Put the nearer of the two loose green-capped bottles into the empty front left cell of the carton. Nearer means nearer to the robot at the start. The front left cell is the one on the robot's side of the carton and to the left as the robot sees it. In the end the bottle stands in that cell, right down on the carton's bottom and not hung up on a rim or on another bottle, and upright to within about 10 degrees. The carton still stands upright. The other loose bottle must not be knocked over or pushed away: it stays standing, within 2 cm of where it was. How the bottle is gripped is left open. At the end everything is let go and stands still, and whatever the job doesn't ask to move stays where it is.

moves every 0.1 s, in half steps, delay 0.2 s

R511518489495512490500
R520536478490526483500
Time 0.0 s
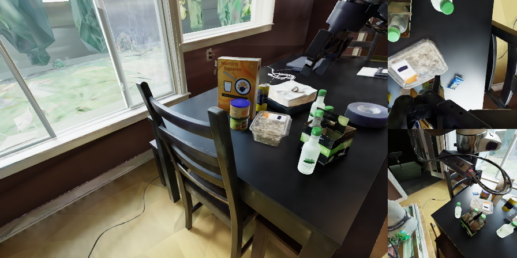C532 R578550380468594510421479442089e621455260

R537572465486536473500
R548600456485540469500
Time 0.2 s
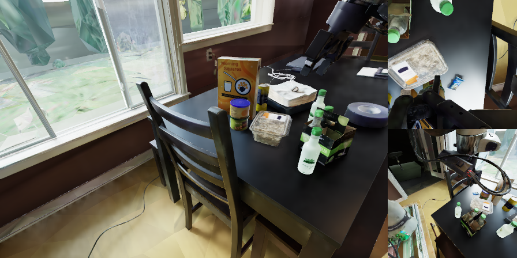C532 R579551379470595509418479446089e620455260

R551618459485542467500
R547624464485544467500
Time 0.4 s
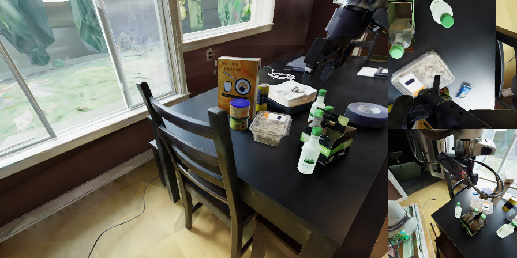C532 R581557376478597507412483455089e618455260

R538604477485544467500
R529584487485544467500
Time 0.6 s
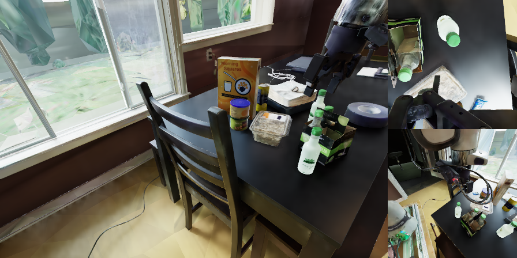C532 R584566372486599505407488465089e616454261

R520550498490532477500
R513526507495518484500
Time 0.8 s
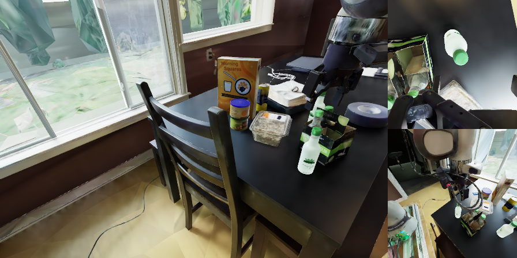C532 R586573369494600501403494476089e612453265

R511508513499510492500
R511496515501506494500
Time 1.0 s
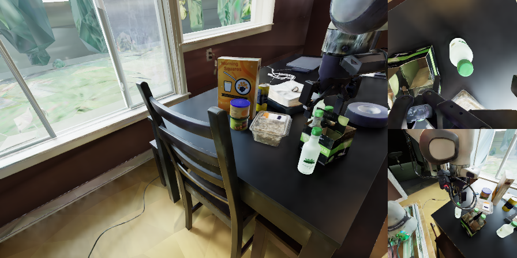C532 R586577368498600499402498482089e610453267

R511494515502504496500
R509494513
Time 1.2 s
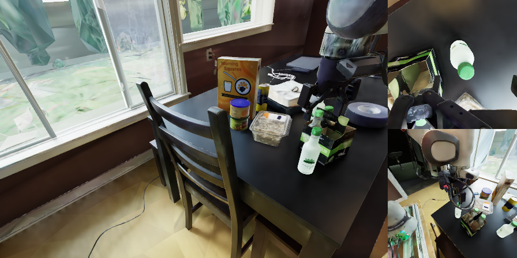C532 R587577368498600499401498483089e610453268

R507496511
R505498508
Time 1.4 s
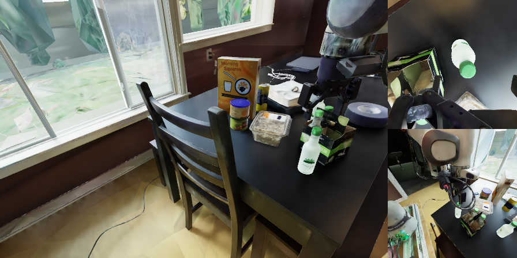C532 R587577369499600499401499484089e610453268

hold
hold
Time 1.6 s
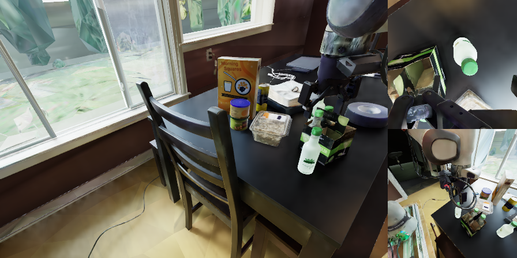C532 R588576370500600500401500484089e609453269

hold
hold
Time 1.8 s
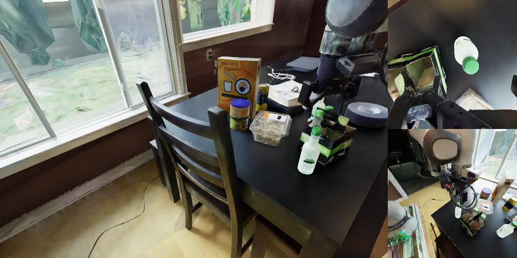C532 R588577371500600500401500484089e609453269

hold
hold
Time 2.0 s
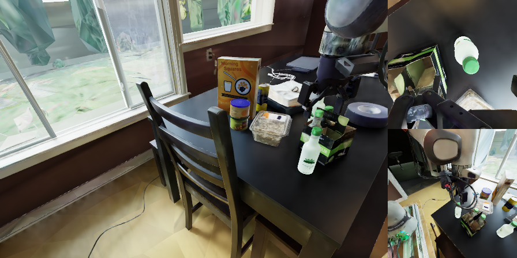C532 R588577371500600499401500484089e609453269

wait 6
R500516498500500500464
R500532496500500500464
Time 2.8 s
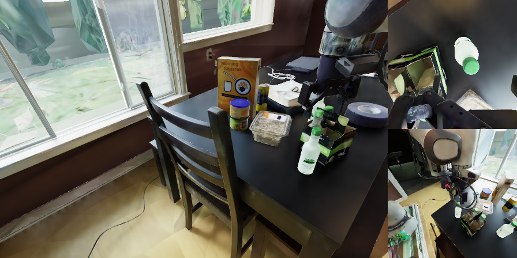C532 R588577370500600499401500484089e609453269

R500558496500500500467
R500578498502500500477
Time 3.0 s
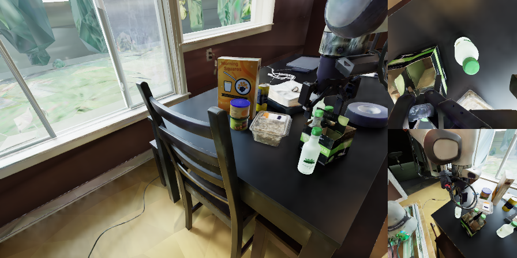C532 R588577370500600499401500484076e609452270

R498580500502500500487
R500572500
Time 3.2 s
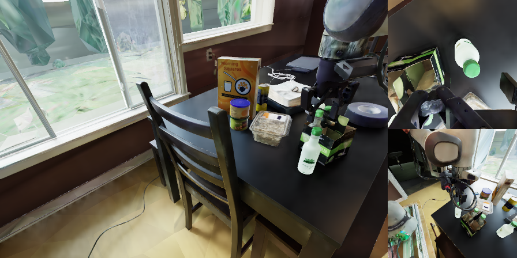C532 R588581370501600498401500484057e608452273

R500548502
R500530502
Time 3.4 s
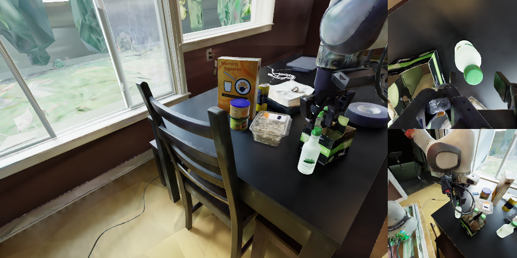C532 R588586370501600498401501484053e607452276

R498516502506500501493
R498508502506500501493
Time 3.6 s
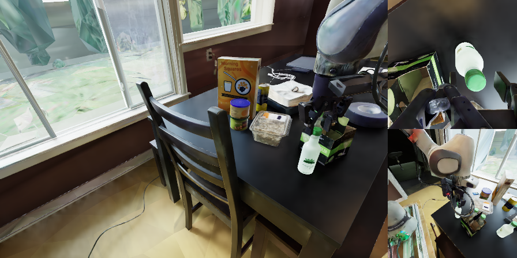C532 R588589370501600497401501484053e606452279

R498508500506500501488
R500508500504500502493
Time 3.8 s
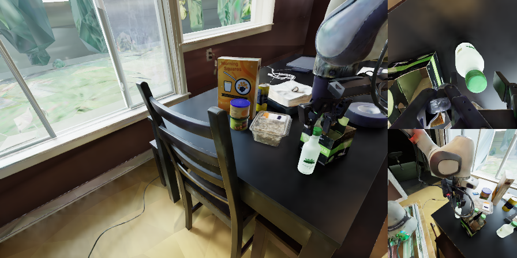C532 R588589370501600497401501484046e606452279

R500508498504500502460
R500506498502500502460
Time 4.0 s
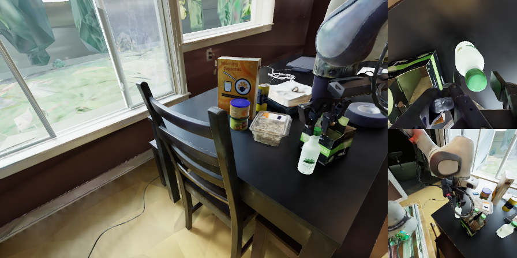C532 R588589370501600498401501484039e606452279

R502504498502500502464
R502502498500500500473
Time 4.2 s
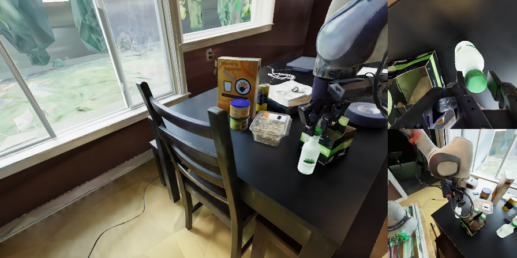C532 R588590370501600499401501484027e606452279

R502502498500500500473
R500502498500500500473
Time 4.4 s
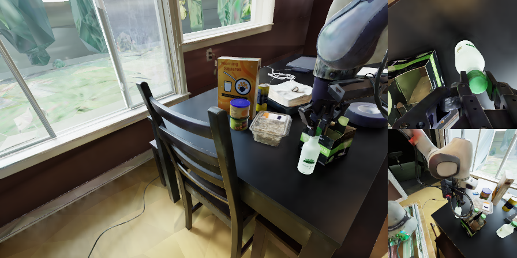C532 R588590370501600500401501484027e606452279

R500484498500514500490
R500466498500528500490
R500434498500538500490
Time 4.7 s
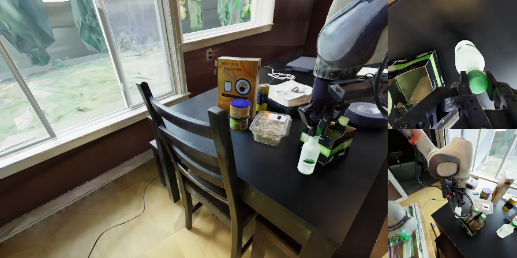C532 R588590370501600500401501485027e606452279

R502404496500544500490
R502368498500546500490
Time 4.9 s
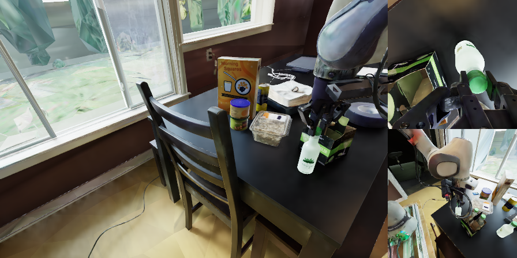C532 R588589370501600500400501494027e606452278

R502346502500546500490
R504334504500546500490
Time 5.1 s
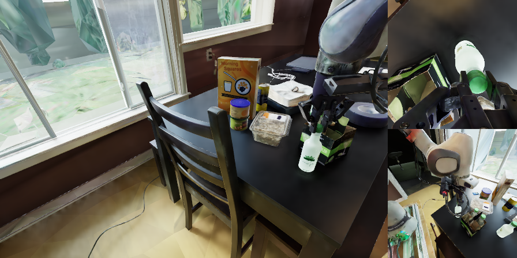C532 R588583370501600499400501506027e608452273

R506334503500546502490
R528352516500548502490
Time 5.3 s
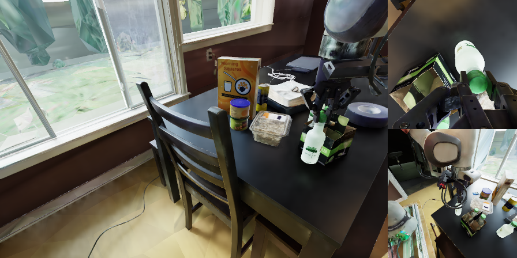C532 R589573371501600500402501517027e609453267

R545372526498548502490
R568420540496548502490
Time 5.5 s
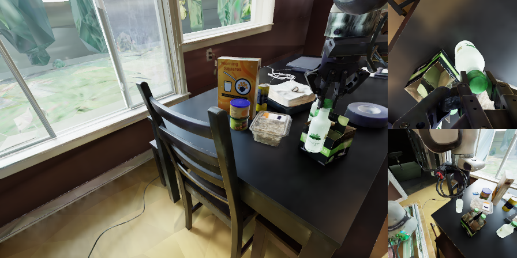C532 R590563372501600501404501529027e610453262

R581462551496546502490
R575498550494544503490
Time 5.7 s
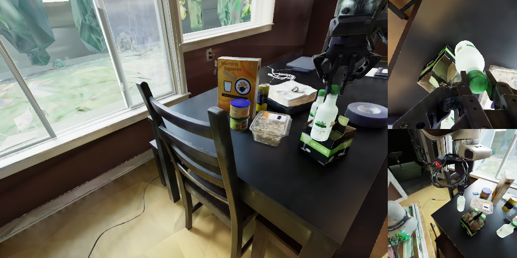C532 R595555374501600502409500540027e610454260

R564522546492542503490
R542526540494528503490
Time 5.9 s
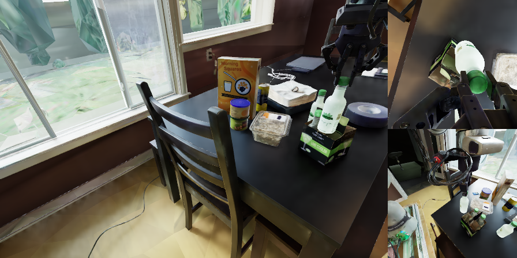C532 R602555376501600502414500551027e609454261

R523524536496516502490
R507508530498506502490
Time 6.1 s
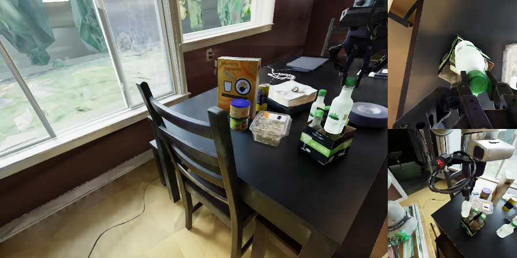C532 R607558378501600500419500559027e609453264

R498496522
R496486518
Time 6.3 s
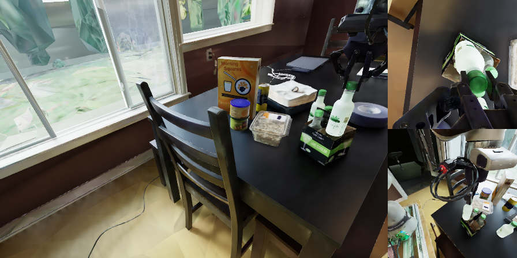C532 R608561379501600500420501560027e608453267

R495482516
R495482516
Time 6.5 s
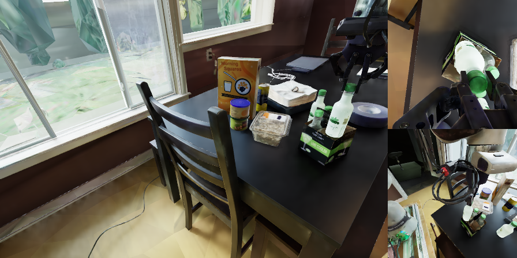C532 R608561380501600499420501561027e608453268

R495482516
R495484512
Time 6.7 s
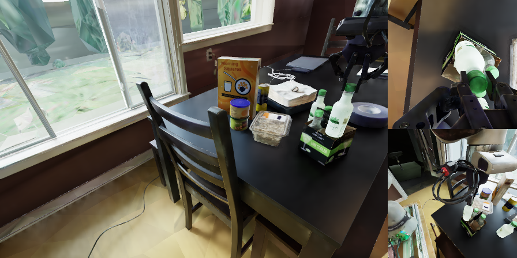C532 R608561380501600500420501561027e608453268

R495490507
R496496500
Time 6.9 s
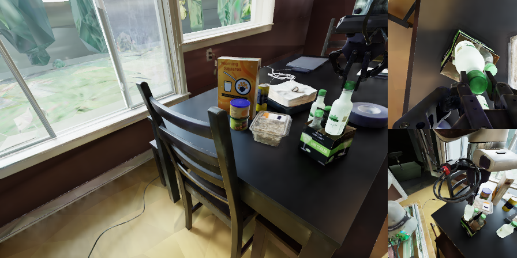C532 R608559382501600501421500561027e608453269

R496500496
R498502496
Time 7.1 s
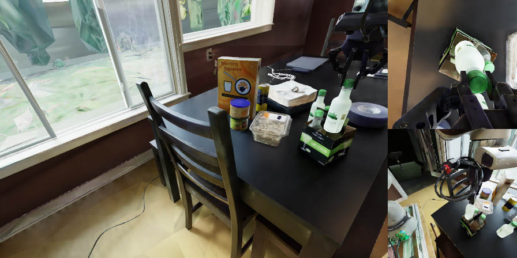C532 R608559382500600501421500561027e608453269

R498502496
hold
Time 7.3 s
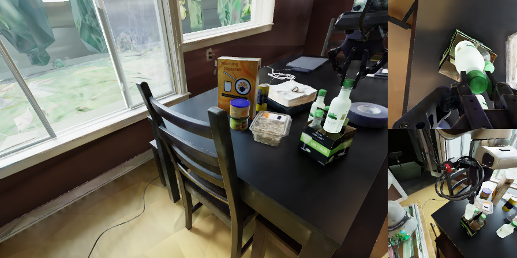C532 R608559382500600500421500561027e608452270

hold
hold
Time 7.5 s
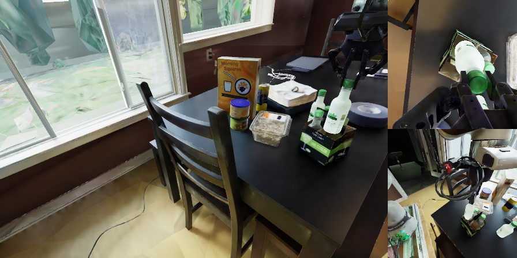C532 R608559382500600499421500561027e608452270

hold
hold
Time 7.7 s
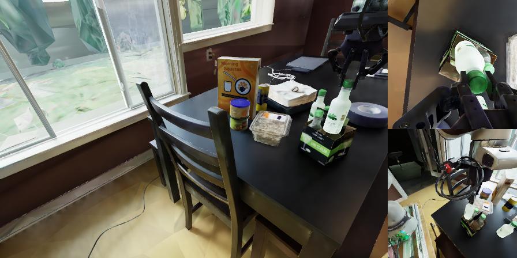C532 R607559382500600499421500561027e608452270

hold
R504502502
R508506503
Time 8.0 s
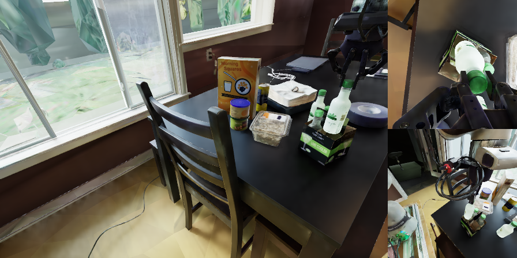C532 R608559382500600499421500561027e608452270

R506508503
R504510504
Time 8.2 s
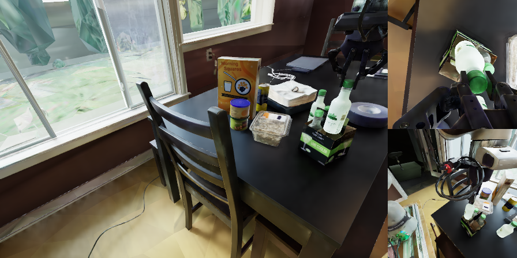C532 R608559382500600499421500561027e608452270

R502514504
R503520506
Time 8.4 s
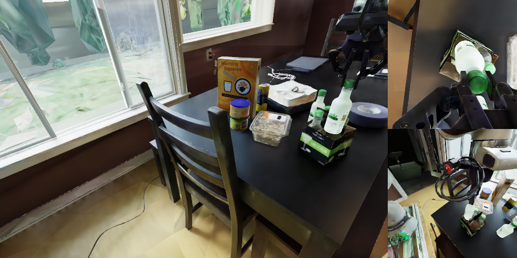C532 R608559382500600499421500561027e608452270

R503524506
R501528506
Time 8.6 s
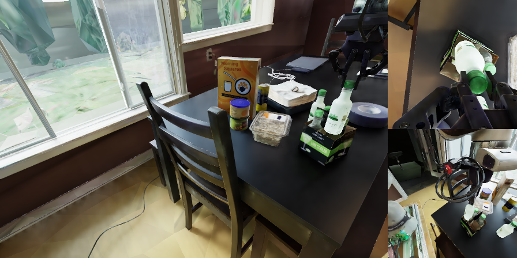C532 R608560382500600499421501561027e608452270

R501534506
R501538506
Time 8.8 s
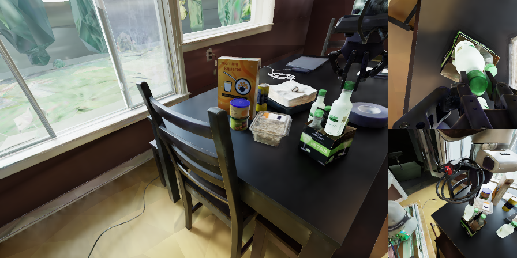C532 R609561382500600498421501561027e608452271

R501548508504506500490
R501558512504512500490
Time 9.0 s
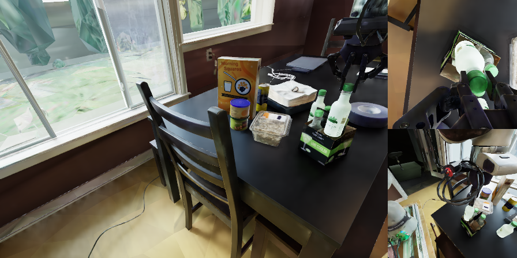C532 R609563382500600498421501561027e608452273

R501572512504520500490
R501582512504526500490
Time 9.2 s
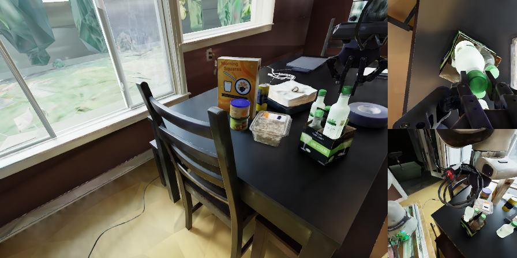C532 R609566383500600498421501561027e607452275

R501590508504528500490
R500592504504528500490
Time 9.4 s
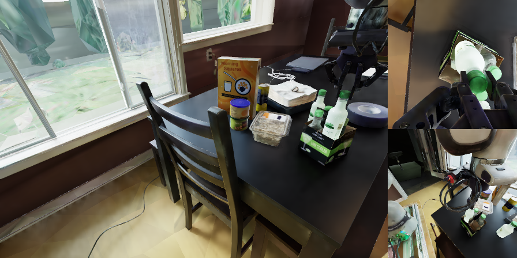C532 R609570384500600498424501565027e607452278

R500584500504522500490
R500576498504518498490
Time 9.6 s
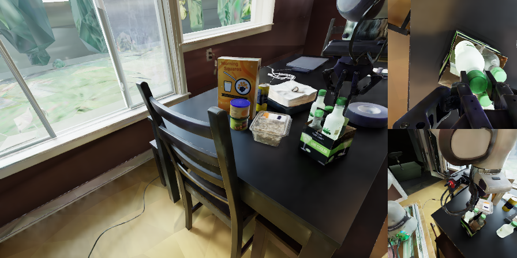C532 R609577384499600498428501570027e607453282

R500562496504514498490
R499550494504510500490
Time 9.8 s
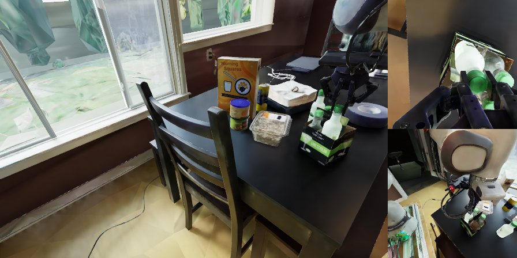C532 R609582384499600498431501572027e606453285

R497536494504506500490
R497526494506506499490
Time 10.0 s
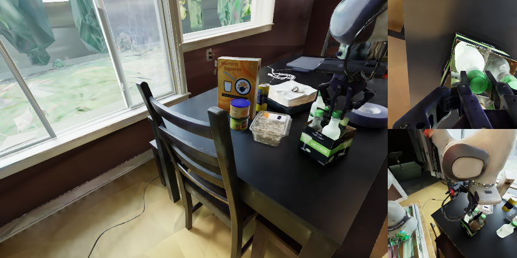C532 R609586383500600497432502573027e606453288

R499516494506504499490
R497510494506504499490
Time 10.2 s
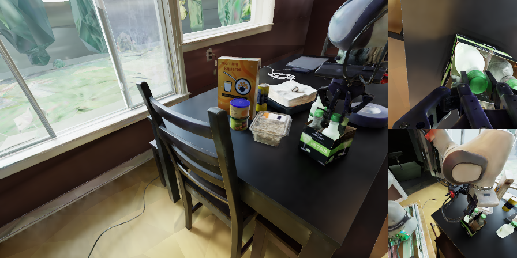C532 R609588383499600497432502574027e606454289

R498506496504504500490
R498506496504504500490
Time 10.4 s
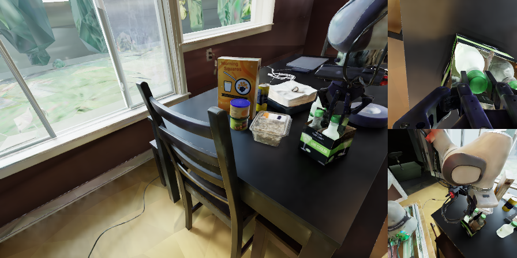C532 R609589383499600497432502574027e606454289

R498506496504504500490
R498506496504504500490
R500506496504504500490
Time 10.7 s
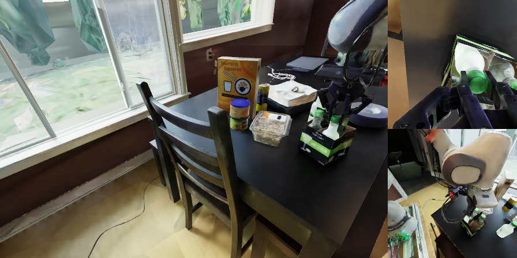C532 R609589383499600498433501574027e606454289

R500504496
hold
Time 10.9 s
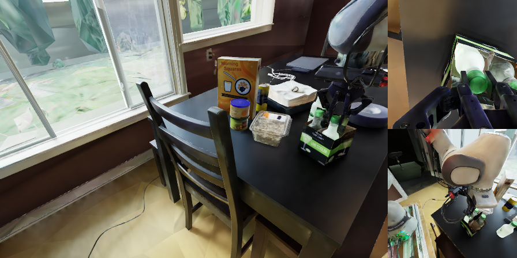C532 R609589383499600498433501574027e606454289

R500500496
R500500496
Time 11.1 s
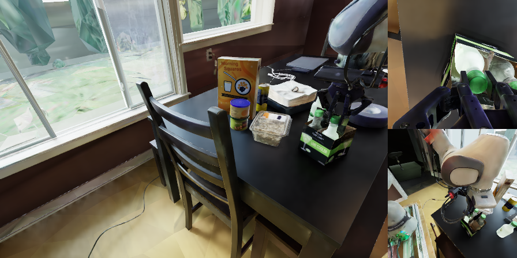C532 R609589383499600499434500575027e606454289

R500500496
R500500496500500498516
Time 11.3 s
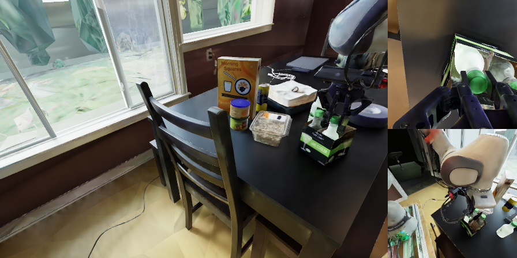C532 R609589383499600499434500575027e606454289

R500500496500500498516
R500500498500500498516
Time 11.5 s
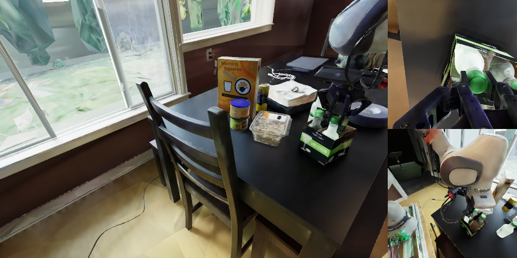C532 R609589383499600500434500575027e606454289

R500498498500498498509
R500484500
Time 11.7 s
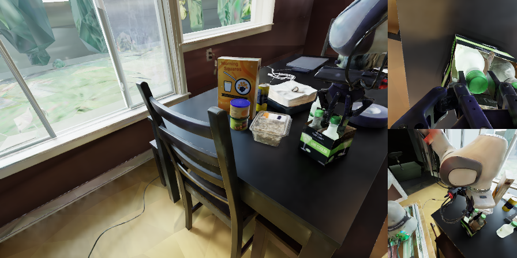C532 R609590383499600499434500575042e606454289

R500472502
R502448500
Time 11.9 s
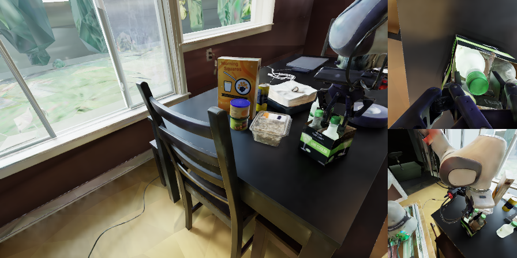C532 R608590383500600500434500575043e606453288

R502428498
R502412496
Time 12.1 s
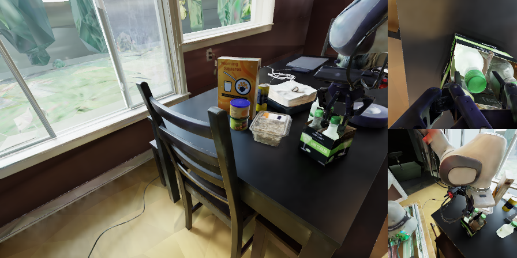C532 R608588383500600501434500575043e606453287

R502402498
R502414500
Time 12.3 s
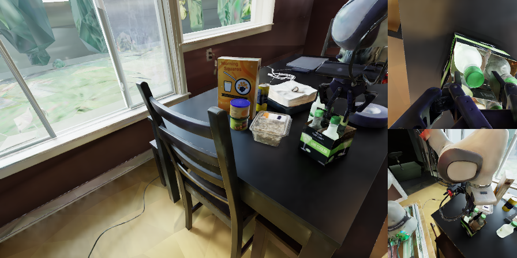C532 R608583383500600501434499575043e607453283

R502430500
R502456500
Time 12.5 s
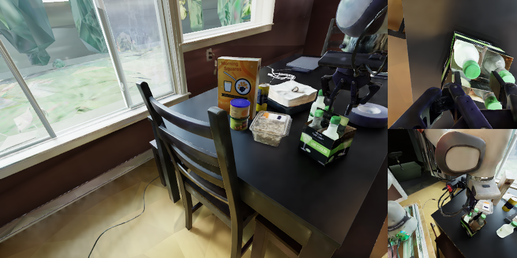C532 R608576383500600501434499575043e607452278

R500476500
R500490500
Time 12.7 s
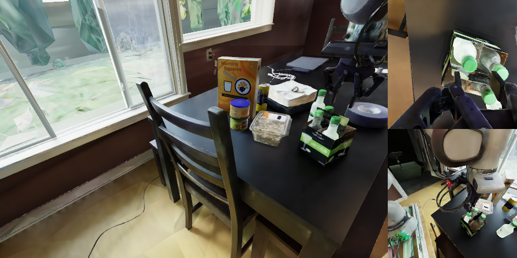C532 R609572383500600502434498575043e607452276

R500494502494500501500
R502494502
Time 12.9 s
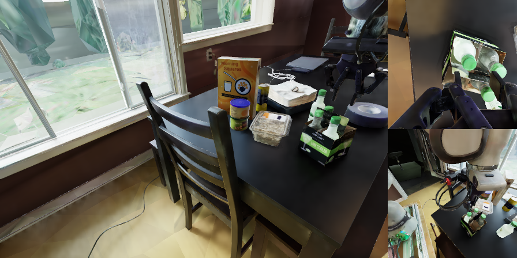C532 R608571383500600502434498575043e607452275

R502494502
R500496504
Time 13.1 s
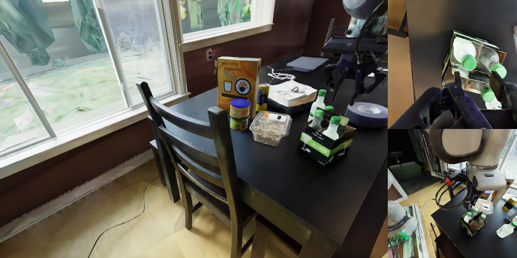C532 R609571382500600501434499575043e607452275

R501498506
R499500506
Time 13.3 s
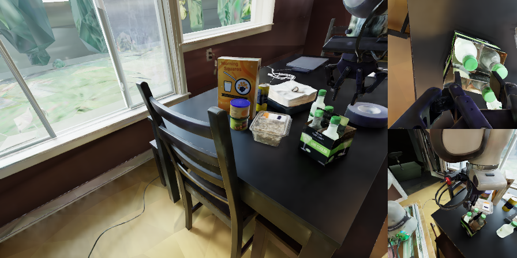C532 R609571382500600500434500575043e607452275

R498504504
R500506504
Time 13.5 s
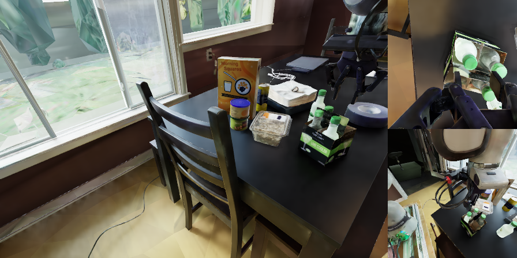C532 R609570382500600500434500575043e607452275

R500506502
hold
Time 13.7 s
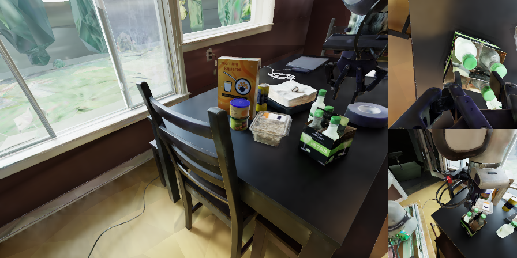C532 R609570383500600500434500575043e607452276

hold
hold
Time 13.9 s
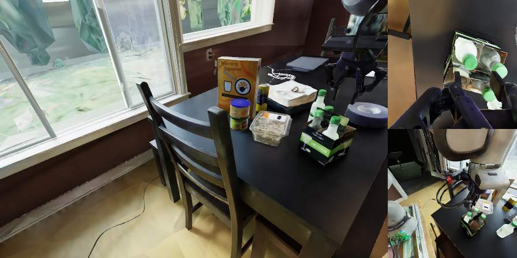C532 R609571383500600499434501575043e607452276

hold
hold
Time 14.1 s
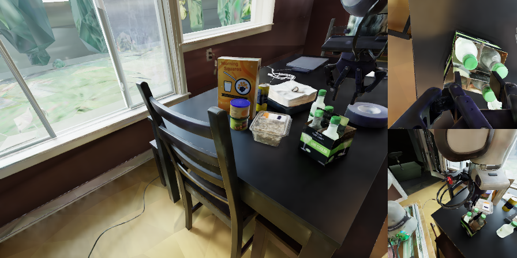C532 R609571383500600499434501575043e607452276

hold
hold
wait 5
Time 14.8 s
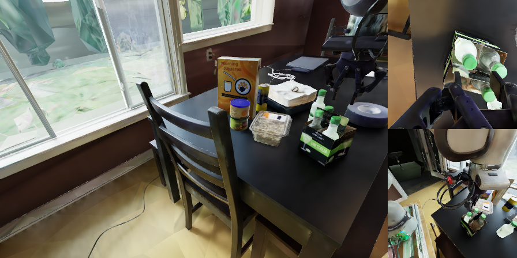C532 R609571383500600499434501575043e607452276

hold
hold
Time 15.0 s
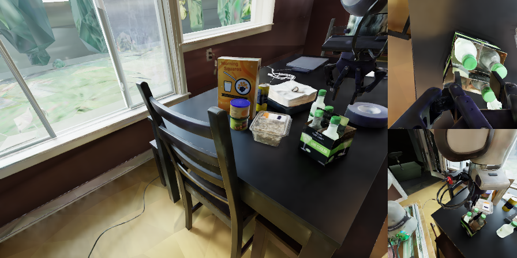C532 R609571383500600499434500575043e607452276

hold
hold
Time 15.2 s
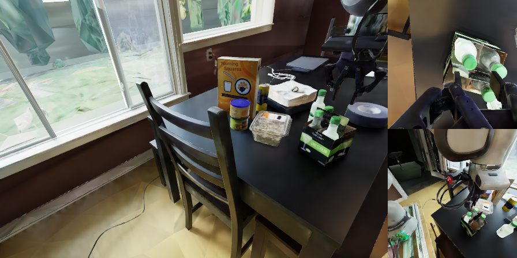C532 R609571383500600499434500575043e607452276

done
